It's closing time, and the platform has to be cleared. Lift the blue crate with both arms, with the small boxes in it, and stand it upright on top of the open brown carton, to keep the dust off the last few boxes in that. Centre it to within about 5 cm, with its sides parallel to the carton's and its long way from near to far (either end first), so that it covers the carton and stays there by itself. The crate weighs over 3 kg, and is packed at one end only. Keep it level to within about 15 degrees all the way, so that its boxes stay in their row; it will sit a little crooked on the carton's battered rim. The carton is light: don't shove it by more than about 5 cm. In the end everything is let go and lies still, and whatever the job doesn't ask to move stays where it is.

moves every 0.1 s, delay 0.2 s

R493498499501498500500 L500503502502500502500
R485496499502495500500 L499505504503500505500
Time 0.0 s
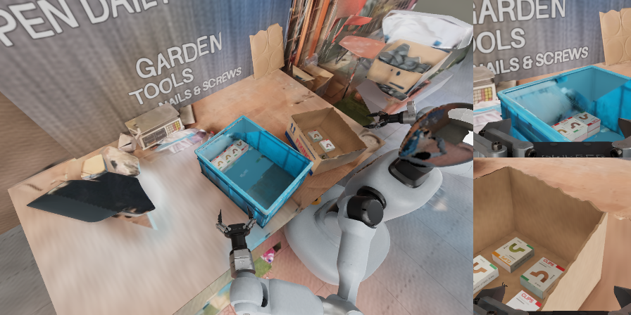C555 R693729478430558543551498586102e778691362 L494692327488526596599500512102e584711240

R474493498505489499500e505485520 L499508507506500510500e513506498
R469491497507485498500e506482527 L499509510509500514500e516509499
R467492496507485497500 L499515511507500513500
R466491497507486497500 L498512514506501513500
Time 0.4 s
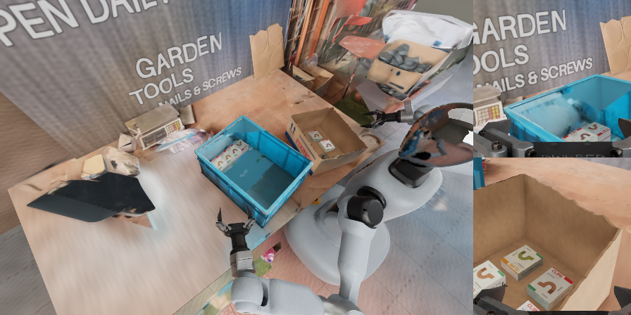C555 R683726477425556536537490593102e779688369 L493695330485514598598516513102e587715241

R472491498506489498500 L498507513504501510500
R471489497506489498500 L497507515503501509500e500504502
R468488497507489498500 L496507518503501512500e497503502
R468488497507489498500 L497509519503501510500
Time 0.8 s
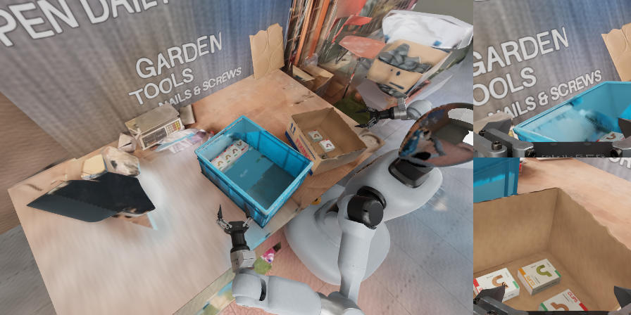C555 R673723476422556529523482596102e780686379 L491697335484506598595529514102e588719243

R468487497508489497500 L495506524502501511500
R466486497509488497500 L493505529501502513500
R472488497507490498500 L495503525501502510500
R475489497508490497500 L493502526501502509500
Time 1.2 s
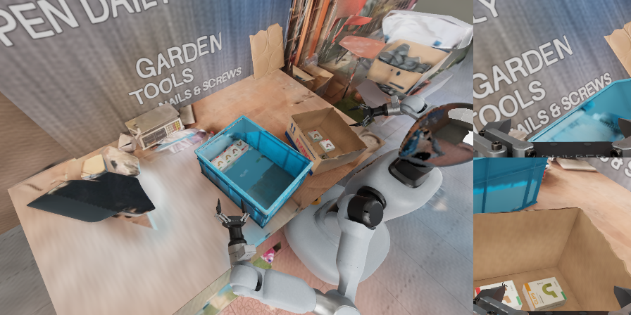C555 R660718475420556523507471595102e779685390 L489700344485501599588545513102e585721245

R473487498510489496500 L490501531500502512500
R476488498508491498500 L492500527500502510500
R478489498507491498500 L492500526499501509500
R477489498509490496500 L489500530498501511500
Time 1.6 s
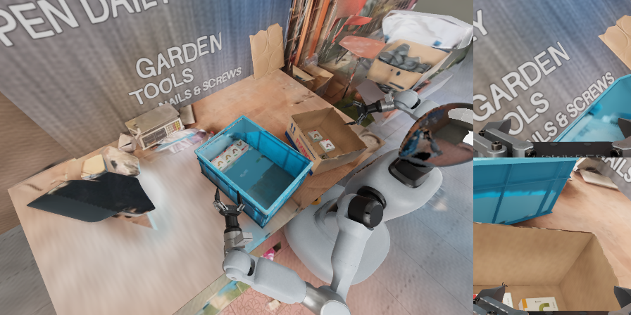C555 R651714474420557518493460592102e777684401 L486700355488498599581558511102e578721248

R479489498508491497500 L492498529499502510500
R480489497508491497500 L491498528498502510500
R479490498510490496500 L489499531497502511500
R481490498508491497500 L492496527498502510500
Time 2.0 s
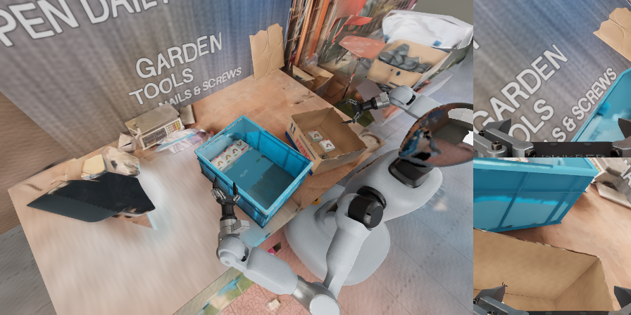C555 R642711473421560514477450584102e774682412 L482700368490500599570571507102e568718251

R481491498508491496500 L491499526497502510500
R479491499511490495500 L489499530496503512500
R482491497509492497500 L492497525496503509500
R482493497509492497500 L492499524496502510500e479489513
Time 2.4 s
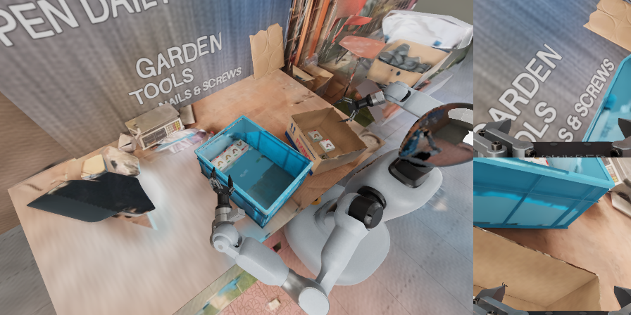C555 R635708473423563512465442574102e770681421 L479698378493502600559581502102e560713255

R478493496511489495500 L490501529495503514500e476484516
R473493494513487493500 L491498531494504516500
R473494495513487493500 L491500527492504516500
R471496493513487494500 L493504521492504515500
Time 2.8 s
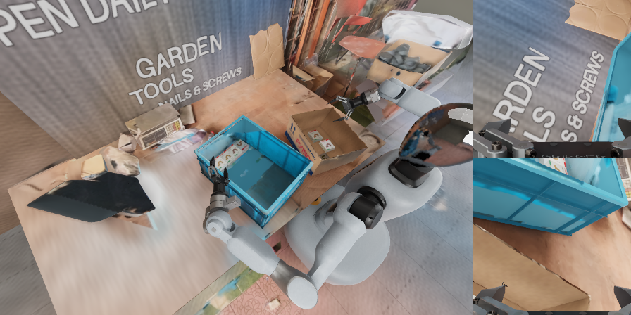C555 R626706471427568512449435556102e762678432 L475698391497510599540591492102e549702260

R470497494513488494500 L495506517492504516500e484467510
R469500492513488493500 L496509513491504516500e488470508
R468502491513488493500 L498508510491504515500
R466505490513488493500 L499508506491504515500
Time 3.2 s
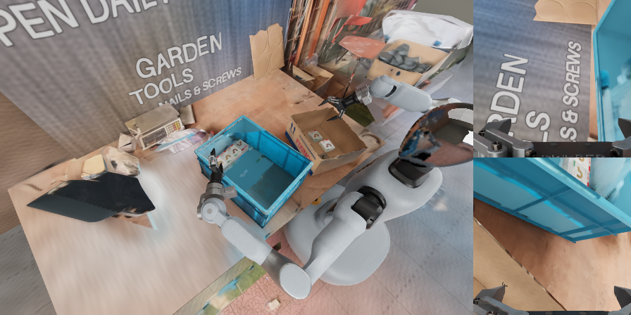C555 R616706470431572513436432536102e752675443 L474700397499520598520596481102e543689263

R465508490513488493500 L500512503490504516500
R465510489512488492500 L503512501491505516500
R465511489512488492500 L506512501491506515500e500464504
R478506493507493496500 L505506501495504508500
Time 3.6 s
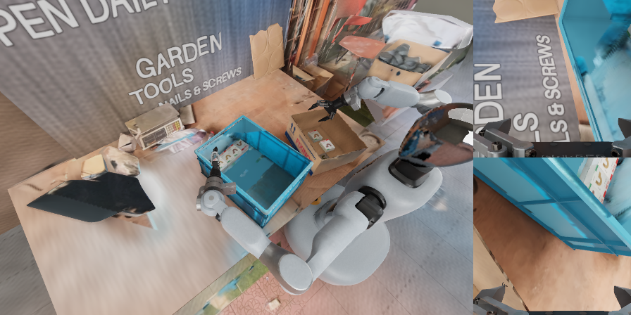C555 R603709467437576516425435512102e739671453 L473704399497533594496594467102e541675265

R479507493507493496500 L503513496491504509500e501464507
R473510494511491494500 L504518495491504512500e502484502
R467513489512489492500 L506515495490504515500
R469513490512489492500 L507512495490505515500
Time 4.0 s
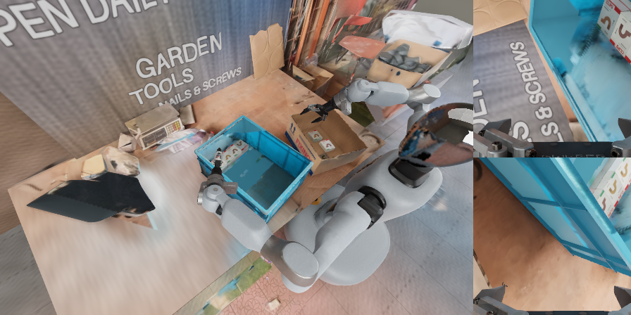C555 R592712464440578519420440494102e725667459 L474707398497542591478588458102e541663267

R471513492512489493500 L508510494490505515500
R472513492512489493500 L507509494490504515500e509471501
R473513492512490493500 L508511493490504515500e510463504
R474512492512490493500 L508514491489504515500
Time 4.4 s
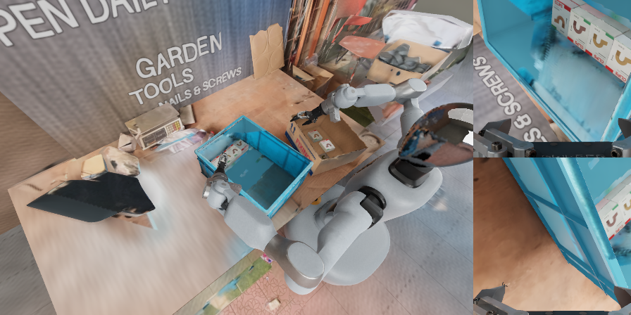C555 R580717461445580525417452471102e709662464 L476712396491553584457574448102e544657266

R476512493511490493500 L509516491489503514500
R477511495511491493500 L509513492489503514500e512470506
R479510495512491494500 L509511492489502514500e512466509
R480509494512490494500 L509514491488502514500
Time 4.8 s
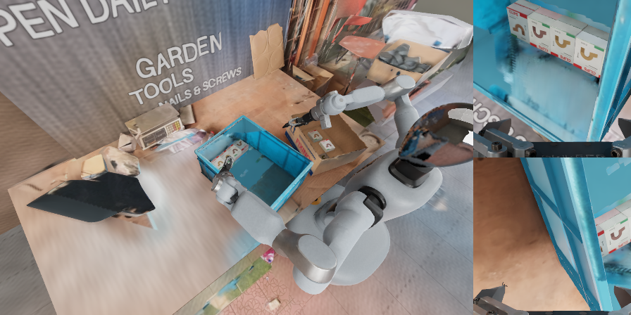C555 R570721459449580531419466453102e694658464 L478717392481563576441554440102e548646268

R482509495512491494500 L509515490487501513500
R482508496512492495500 L508512491487501513500
R484509495511491496500 L508511492488500513500
R486508496510492496500 L509511494489500511500
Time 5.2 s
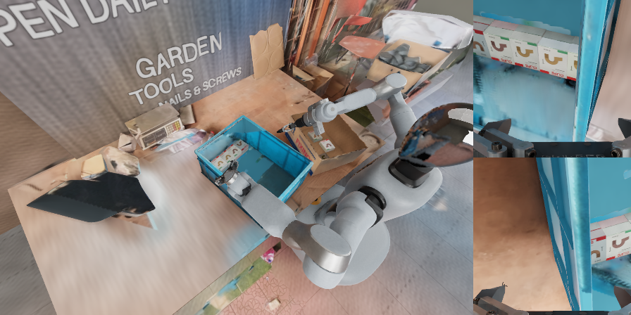C555 R561724457450577539425483436102e682655463 L480722387466571562431527432102e552635271

R492505498506496497500 L509508497492500506500
R492503498505497498500 L506506497494500505500
R492503500505497499500 L504505496495499505500
R493504498504497499500 L505506496496500504500
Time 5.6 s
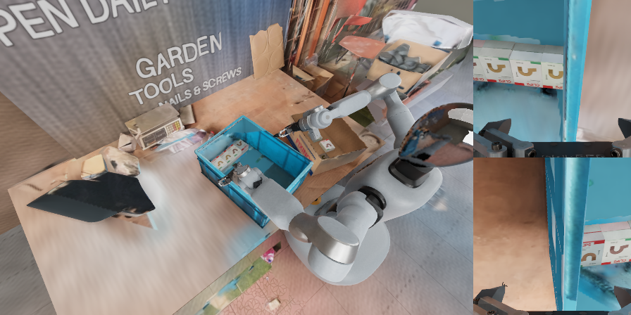C555 R558726456450575542428491431102e676654461 L481724386459573554430513430102e554630273

R495503498502498499500e494494497 L504504498497500502500
R496503498e494494497 L502504497
R496502500502499500500 L502503498499500502500
R495502500 L502504497
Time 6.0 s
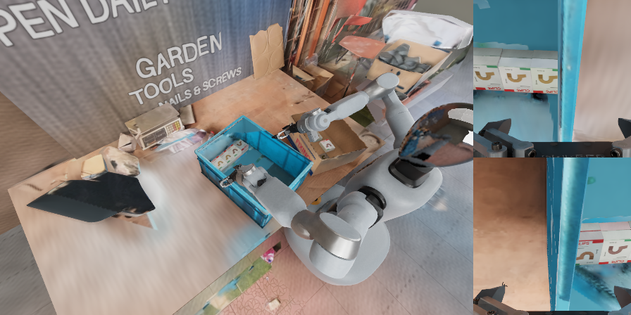C555 R555727455449575543431494428102e673653460 L483726384456574551430508429102e554629274

R495502498 L504504496498500501500
R495502499 L502503497
R497502499 L502502499
hold
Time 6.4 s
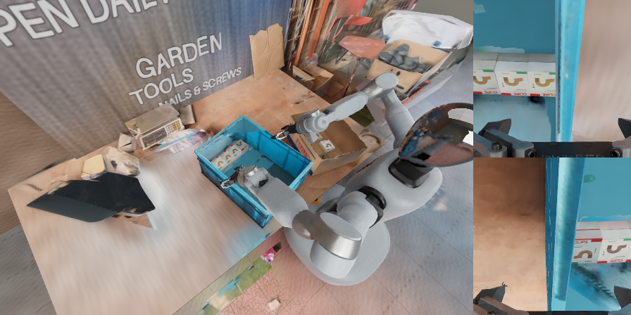C555 R554728455449574544431495428102e671652460 L483727383454574550430505429102e554629275

hold
hold
hold
R496506504501500500489 L496506503500500500489
R492512507501500500489 L493512507500500500489
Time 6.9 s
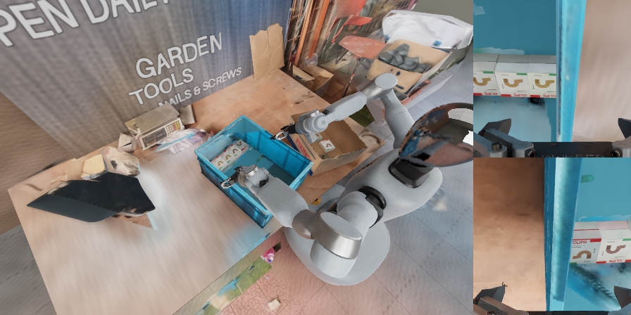C555 R553728455449574544431495428102e670653460 L484728383454574550430505429102e553629275

R488522512500500499465 L487520513500499500465
R484527516500500499470 L484524517500499500471
R491519512500500499479 L489517512500500500480
R492518510499500499472 L489515511500500500474
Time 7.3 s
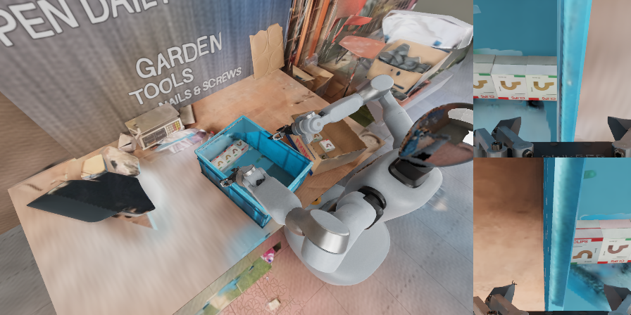C555 R548735459448573544431496427070e667656460 L480735388454574549430504428069e548632279

R487519511500500500477 L486518514501500500478
R489521513500501500471 L487520512500500500471
R491519509500501500483 L490516510500500500483
R493513508500500500482 L492511509500500500482
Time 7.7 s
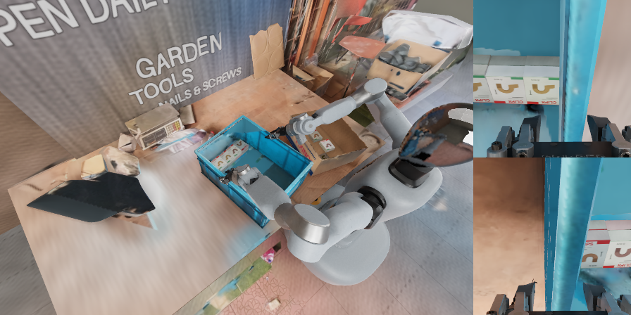C555 R544743464449573544431496427036e663660460 L475743393454574549430504429036e542637285

R494511505500500499489e497514501 L493509507500500500490
R496507505500500499489e498513502 L494506506501500500489
R496507502499500500493 L495504505501500500493
R498503501499500500480 L496502502500499500480
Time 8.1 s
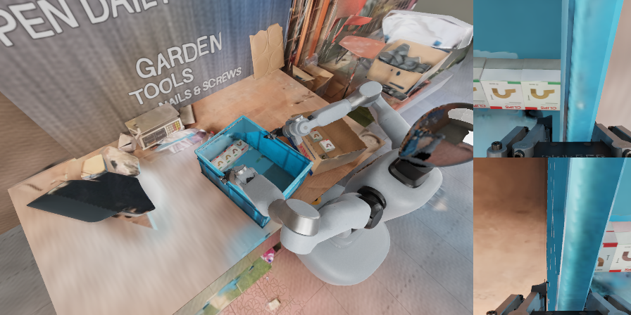C555 R542746466449574545431496428020e661664460 L473746395454574549430505429019e539639289

R499501500500500500482 L497500501500500500483
R500500500500500500490 L498498501500500501491
R501500501500500500493 L499498502501500500494
R501500501500500500493 L499498502501500500494
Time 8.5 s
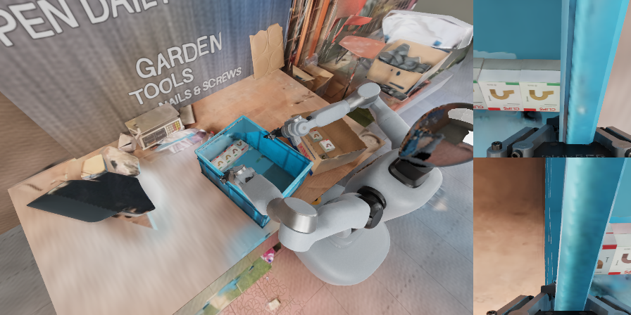C555 R541747466449574544431496427008e661665460 L473747395454574549430504429007e538639290

R500499501500500500493 L499498502501500500494
R500497501 L499495502
R500495500 L499493502
R500491500 L499489501
R500487501 L498486502
R499482502 L496481504
R497478504e505498502 L495476505
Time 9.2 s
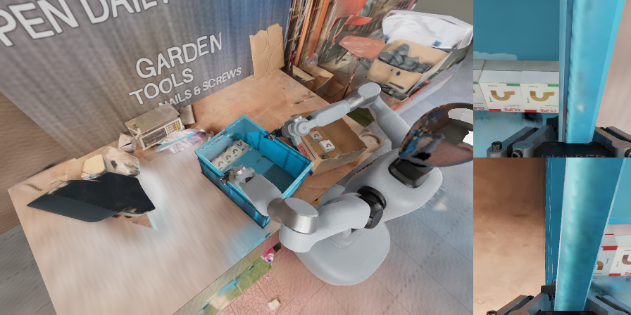C555 R542747465450575544432497427008e661665460 L474747394456576548430505429008e539639289

R496474505e505498502 L494472506502500502493
R494471506501501504493 L492469508503500503493
R494472507501501504493 L491471509503500504493
R495473506501501503493 L492474509503500503493
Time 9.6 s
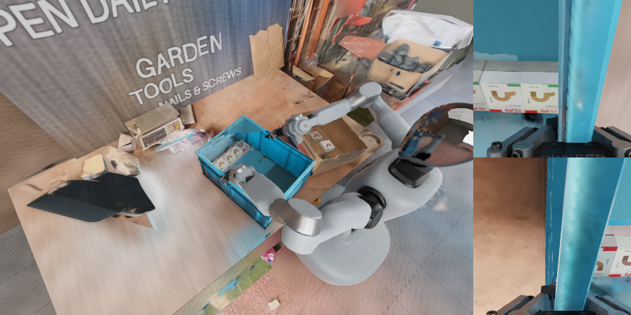C555 R543743464450576543432497427008e662664460 L475743393457577547430505429008e540637288

R495478506501501503493 L492478508502500503493
R494481505501501503493 L491481507503499503493
R493483506502501503493 L491482507503499504493e501502496
R493483505502501503493 L491483508503500503493
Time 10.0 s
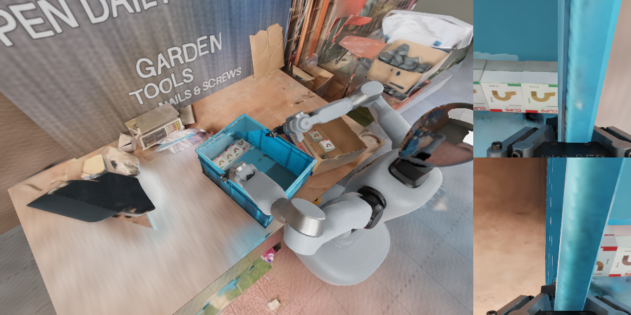C555 R543741465451576542432497427008e663664460 L475741393457577547430505429008e541636287

R494483506502501503493 L491483508503500503493
R494483506501501503493 L491483508503500503493
R495486505501501503494 L492486507502500503493
R496491503 L494489505502500502493
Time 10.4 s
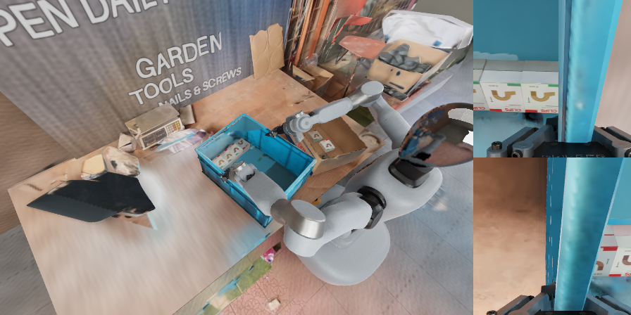C555 R542739465450575543432497427008e663663460 L474740394456576548430505429008e541637287

R498495501 L495492503
R499498500 L497495502
L498498501
L498498501
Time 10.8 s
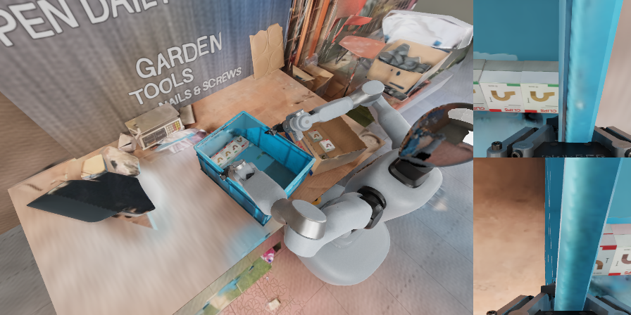C555 R541737466449574544431496428008e663662460 L473737395455575549430505429008e541636287

L498498501
R500496500 L499494501
R500492500 L499490501
R500481500 L499479501
R500473500 L499470501
R500463500 L498461501
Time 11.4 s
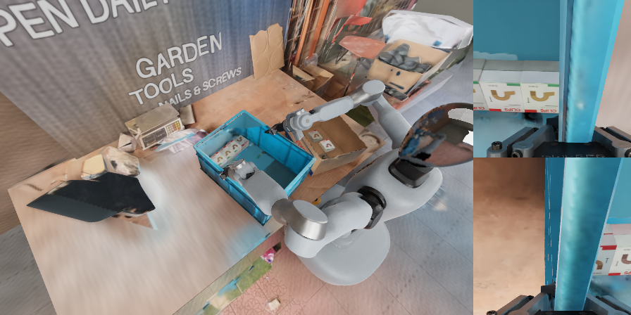C555 R541734466449574544431496428008e663660460 L473734395455575549430505429008e543635286

R499458501 L498456502
R499456501 L498455502
R499457501 L498455501
R499456501 L498454501
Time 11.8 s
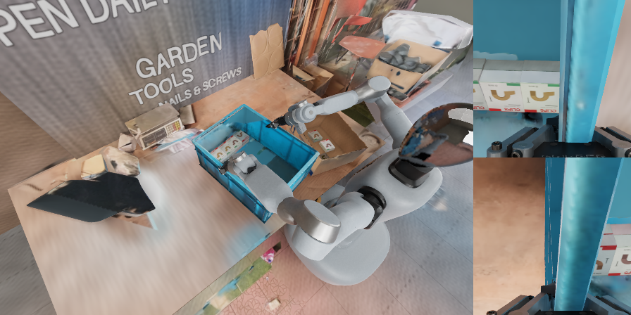C555 R542717466450574544431496428008e665653458 L473717395455575549430505429008e548629283

R499456501 L498453502
R500455502 L499454503
R501456502 L500454503
R506458504 L505456505e521476508
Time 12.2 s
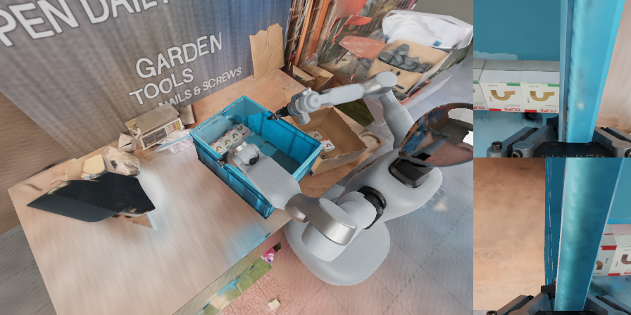C555 R542703466450574544431496428008e667647457 L473703395455575549430505429008e553624283

R510459506 L510458506e524473510
R517465510e522478496 L518465509
R522471512e527479496 L523472511500499500493
R524480518500498500493 L529480512500498501493
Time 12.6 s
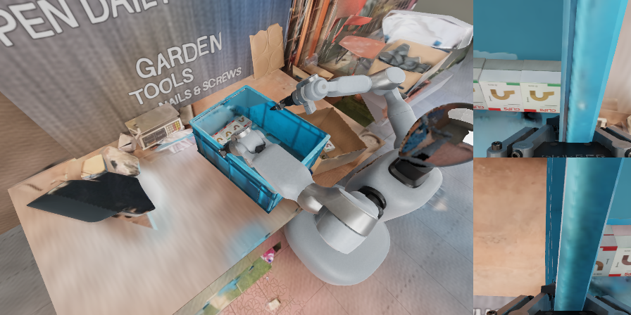C555 R546687468449574544431496428008e671641455 L477687397455574549431505428008e561616286

R523486521500496500493 L533486512500498501494
R524494521500497500493 L533494512499498500494e526479513
R525498519500498500493 L532497513499498500494e525480515
R525499518e529498501 L530499513
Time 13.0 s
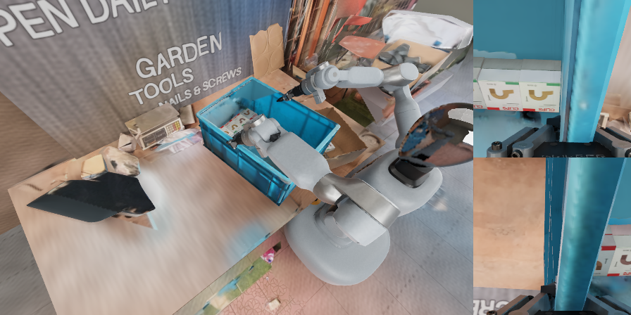C555 R556681477447574542434496425008e684637456 L491681403452574547434504425008e570608290

R526501516499498499493e528496500 L529501513
R528500516 L529501515
R529500516 L529500516
R529501515 L527499516
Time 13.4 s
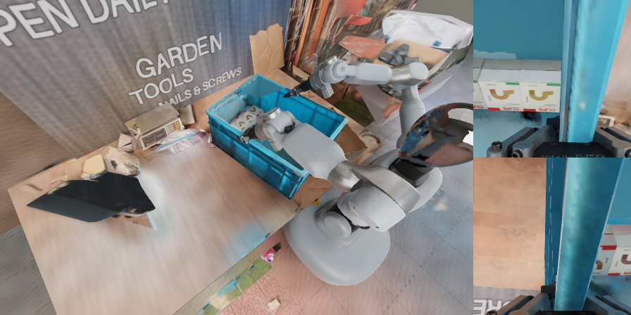C555 R567680484447574541436496424008e695638457 L502680409452575546434504425008e577603295

R529503513499501500493 L526500516
R530503512e528497495 L525501517500501499494
R530503512499502499493e527495493 L524502517e500498508
R531501512 L524501517500502499494e498499507
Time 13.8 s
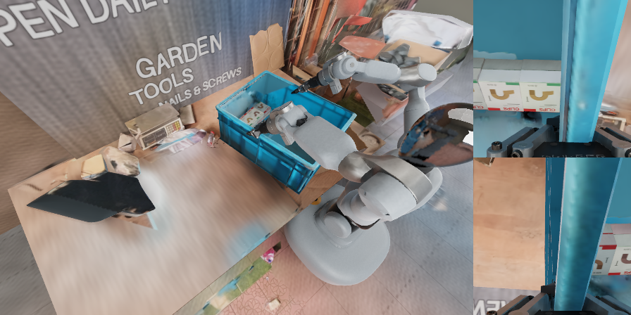C555 R577680489447574541435496424008e705640457 L512680415452575546434504425008e580600298

R531501511500502500493 L524501518500503500494
R531502510499503500493 L523501518500503500494
R530502509499503499493e525500492 L522502517500503499494
R530502508499503499493e524499491 L521502517500504499494
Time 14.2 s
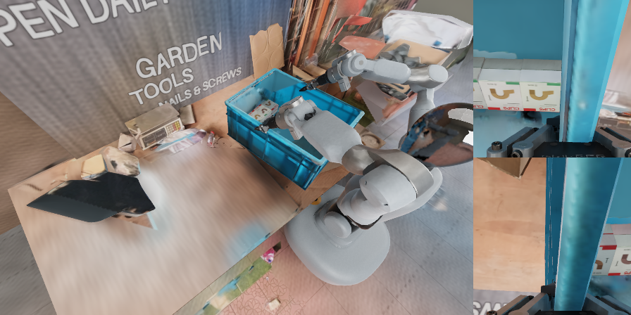C555 R591680495449574544432496427008e717640454 L523680423454575548431504428008e582599303

R531502508499503500493 L521501518500504500494e495500509
R532502508499504500493 L521500519500504500494e493501509
R531502507499504500493 L520500519500504499494
R530501506500503500493 L519500519500503499494
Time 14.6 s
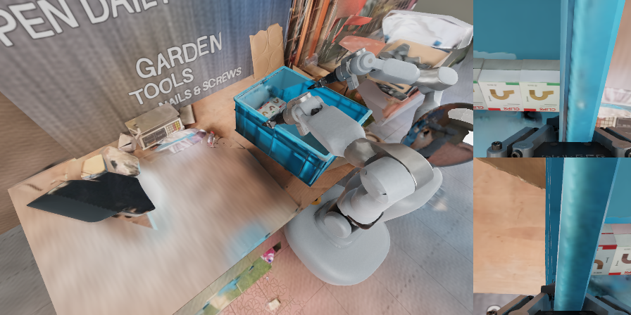C555 R602680498452575546428496431008e725642452 L532680430456575550427503431007e583598307

R531501506500503500493e523503489 L519499520500503499494
R531501506499504500493e523502488 L519499520500504499494e489503510
R531500505499504500493 L518499519501504499494e485505509
R531500505499504500493 L519499519501504499494
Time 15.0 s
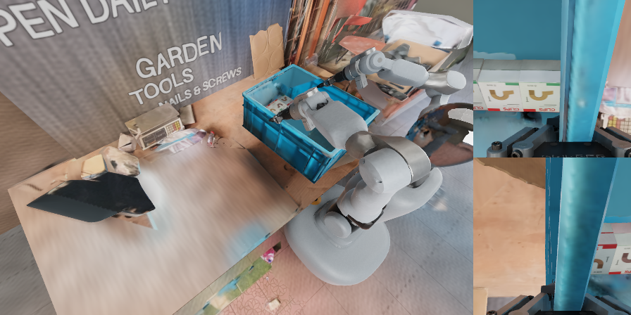C555 R617680502455575549424496435008e736645448 L542680438460575552423503436007e582597313

R531501505499504500493 L519498520501504499494
R531502504499504500493 L518498520501505500494e490503512
R531502504500504500493 L518498520501505499494e486505512
R531501503500505500493e520496481 L519498521501504499494
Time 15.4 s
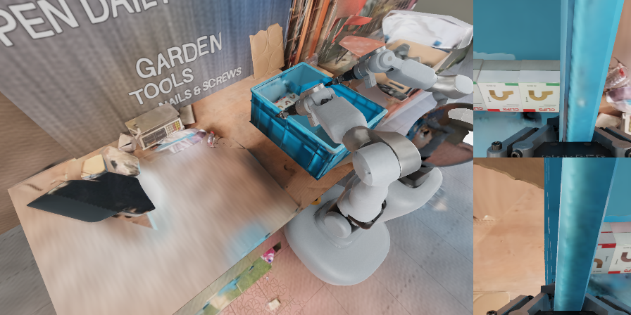C555 R628680505457575551420496440009e743647444 L550681445463575554419503441007e580598317

R531501504500505500493 L519498521501504499494
R532500504499505500493 L520498521501505499494e489505515
R532501503499504500493e518484471 L520498521501505499495e485507515
R533500503500505499493 L521498521501505499494
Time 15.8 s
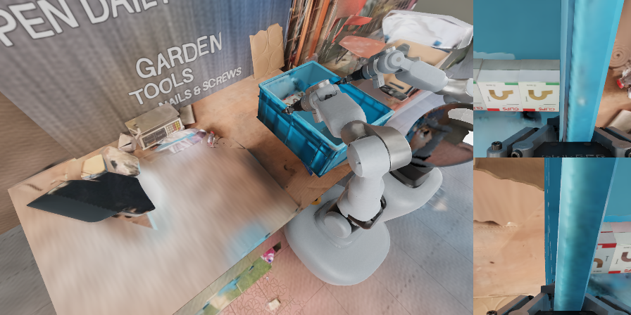C555 R641680507461574554416496445009e751645435 L558681453466575557416503446007e579599323

R534499503500505499492 L521497521501505499494
R532500502500505500493e514485469 L521497521501505499494e490507517
R534501502500505500493e513487469 L522497521501505499495e486509518
R533501503500505500493 L523498521501505498495
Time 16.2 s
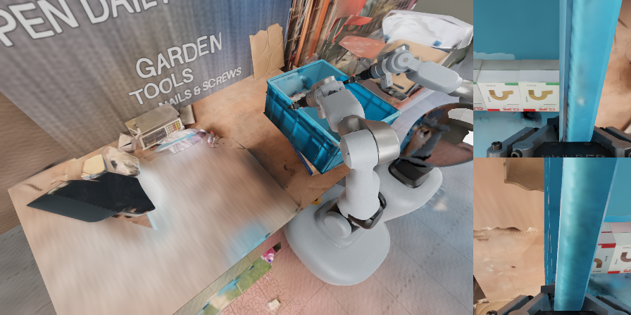C555 R654680508465575557413496451009e758641424 L568681460470575559412502453007e576600329

R534500503500506500493 L523498521501504498495
R534502502500506500493 L524500521501505499495
R533504502500505500493e508489470 L524502521501505499495e487512520
R530507501500505500493e507491473 L522505519501504499495e481515521
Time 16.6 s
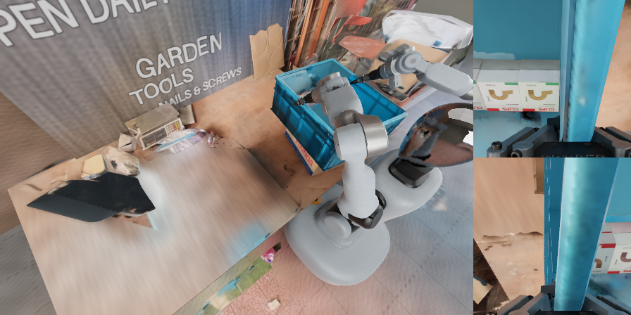C555 R667681510469574560410496457008e762638414 L578681468475575561409503459007e574603337

R529510501499505500493 L521507518501504498495
R524513501499504501493 L518509515501504498495
R520514501499503501493e503494480 L515510513501503498495
R513515499e498485480 L509511509e483514513
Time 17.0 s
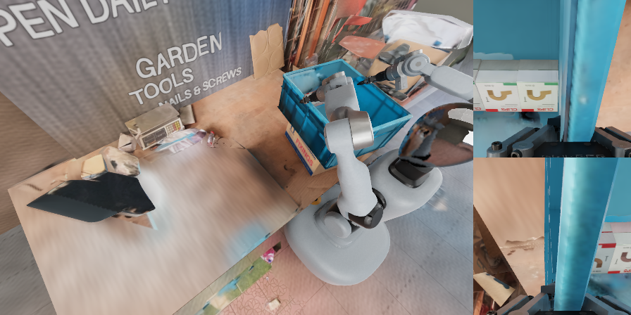C555 R679685511473574562407497463009e766637405 L587686475478575563407503464006e571607346

R510515498500502500493 L505512507501501499495e478517511
R504513497 L501513503502501497495
R498510496500500499493e490479491 L497513499502500497495
R497506497e485472489 L496508498
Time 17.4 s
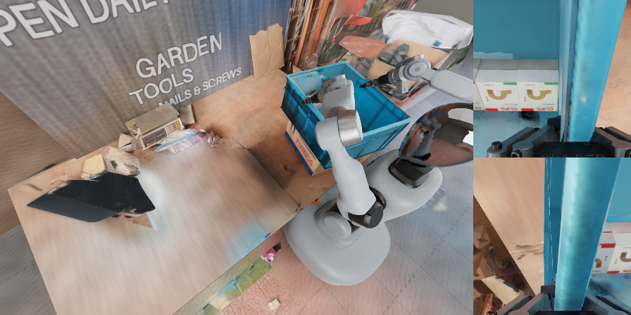C555 R682689511474573563407497464009e765634401 L590691477480574564406504466006e568611350

R499506497499501498492 L496507499501501497495e481513500
R498507497 L496509498e478516500
R498506497 L496507498
R499504499500500499492e486478492 L498504499
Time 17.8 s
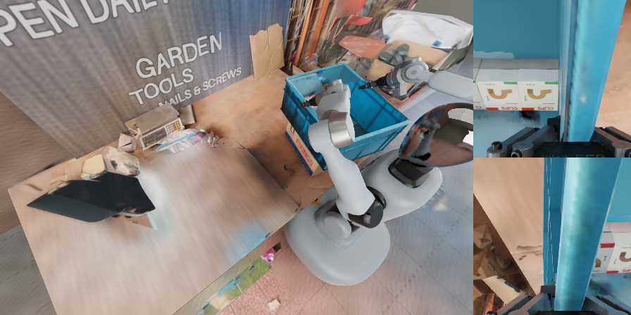C555 R681691510475574563407499464009e762628398 L589695477482574565406506466006e564613350

R499503500e483474490 L498503500501500498495
R500505499 L498505499e486511500
R501507498 L499506499e485512501
R501505499e488485495 L499505499
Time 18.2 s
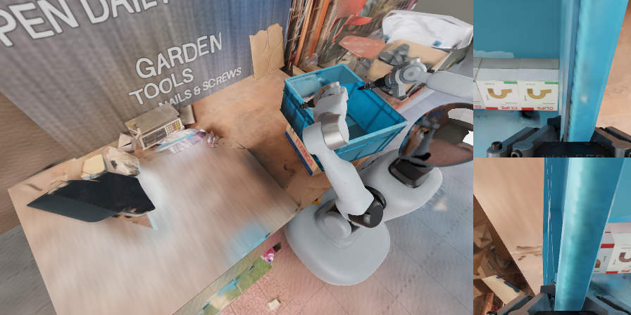C555 R680692510476573563407500464009e758623396 L588697477482574565406507466006e560616350

R501506499e486482494 L499504499
R501506499 L500504499
R501506499 L500504499
R501506499 L500504499
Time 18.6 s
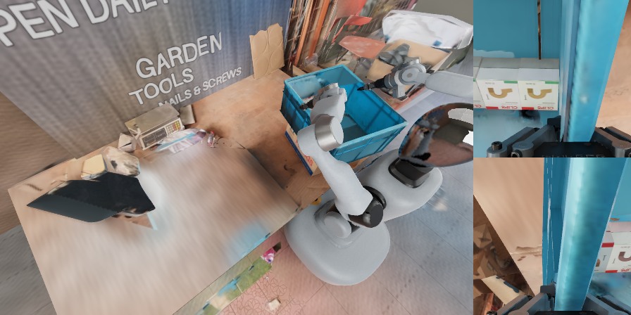C555 R680692510475573564407500464009e756620395 L588697477482574565406508466006e558618351

R501506499 L500504499
R501506499 L500504499
R501506499 L500504499
R501506499 L500504499
R501506499 L500504499
R501506499499501499528 L500504499500501499530
R501506499499501499528 L500504499500501499530
R503509496497501499523 L499508495498501499524
R505512496497501499507 L497512494497500500507
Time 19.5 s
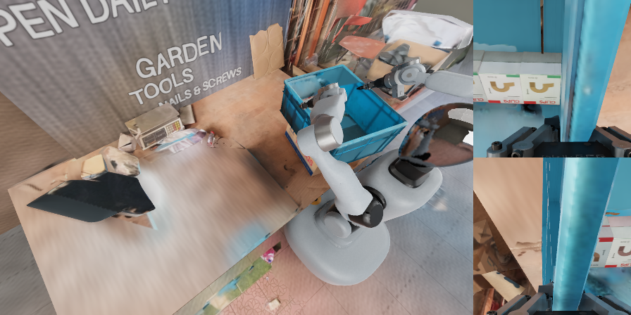C555 R679690511475571566407500464029e756619395 L589694478483572568406510466029e558618351

R504507498 L498510495
R502504498 L500507497
R501503499 L500504498
R500502499 L499502499
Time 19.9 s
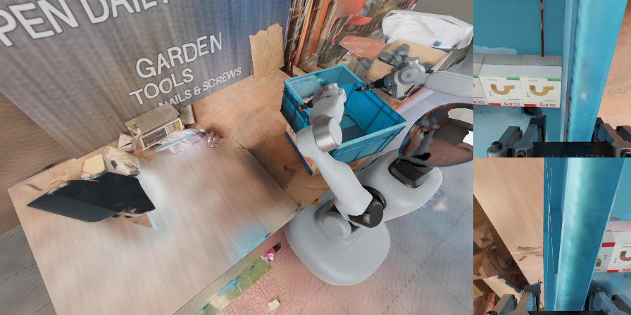C555 R680692511476573564406500465035e755619395 L588697477483573566406509466035e558619350

R501497496499500500516 L500497496500500500516
R502492493500500500516 L501493493500500500516
R505480487503500501540 L504480485503500501540
R507472480505500502535e498492457 L506470479505500502535
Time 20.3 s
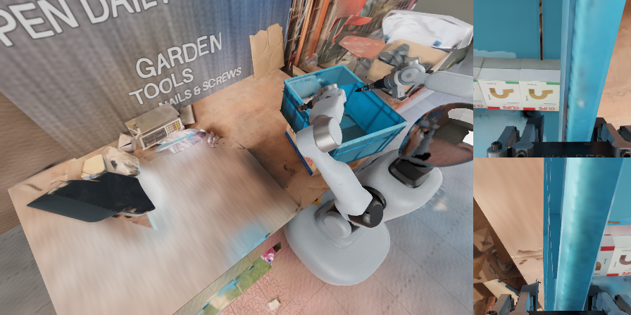C555 R681691508476573564406500465053e755618390 L588695475483573566406509466054e557617347

R508466477509500503540e501497446 L508466476509499503540e494493470
R511466477513501504527 L507467476512499504526e494495470
R509468475513500505517 L510470475512500505515
R508468475512499505506 L509469475511500505505
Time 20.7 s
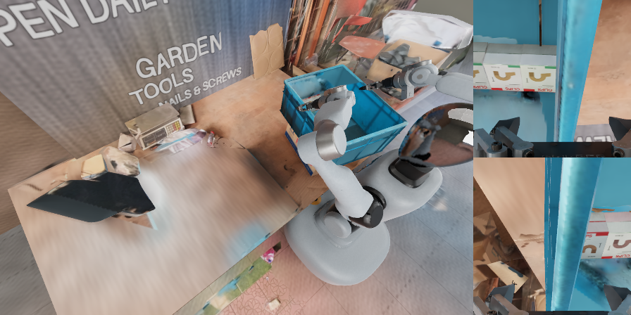C555 R684678500473563573406501465098e757619374 L590683466479563575407510465099e556615337

R506474481508500503500e499509458 L508475479507500503500
R505480485504500502500e491500467 L505480484504500501500
R504490493 L503489493
R503496498 L501495498
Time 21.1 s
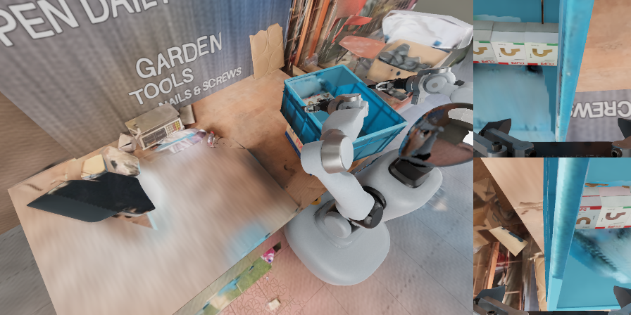C555 R686669493471555578407500464102e759624360 L592674459476555580406509466102e556613329

hold
hold
hold
hold
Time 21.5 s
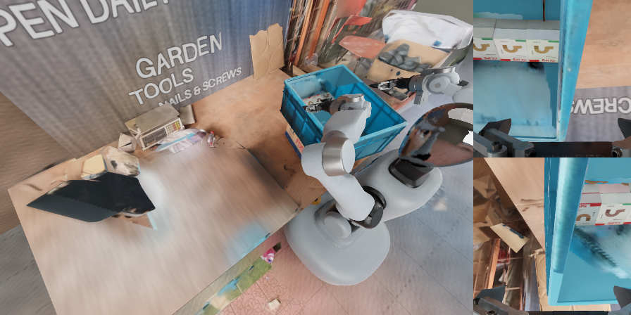C555 R687669492471555578406500465102e758623358 L593674458476555580406509466102e556612328

hold
hold
hold
hold
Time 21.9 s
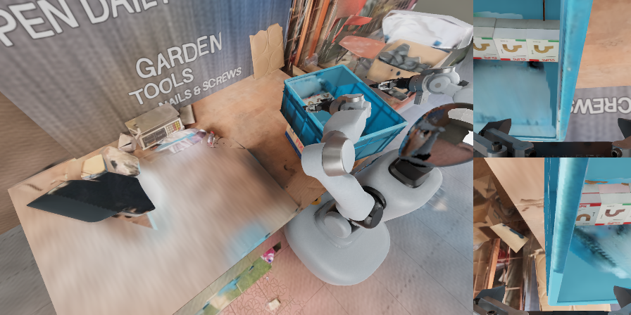C555 R687669492470555578406500465102e758624357 L593673458476555580406509466102e556613328

hold
hold
hold
hold
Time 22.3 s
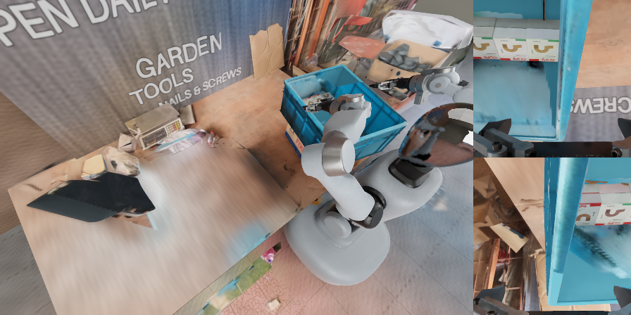C555 R687669492470555578406500465102e758624357 L592673458476555580406509466102e556612328

hold
hold
hold
hold
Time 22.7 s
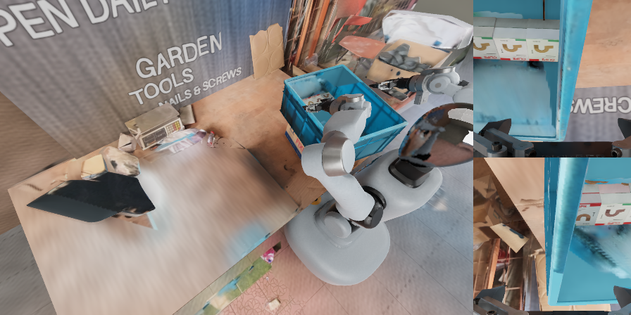C555 R687669492470555578406500465102e758624357 L592673458476555580406509466102e556612328

done
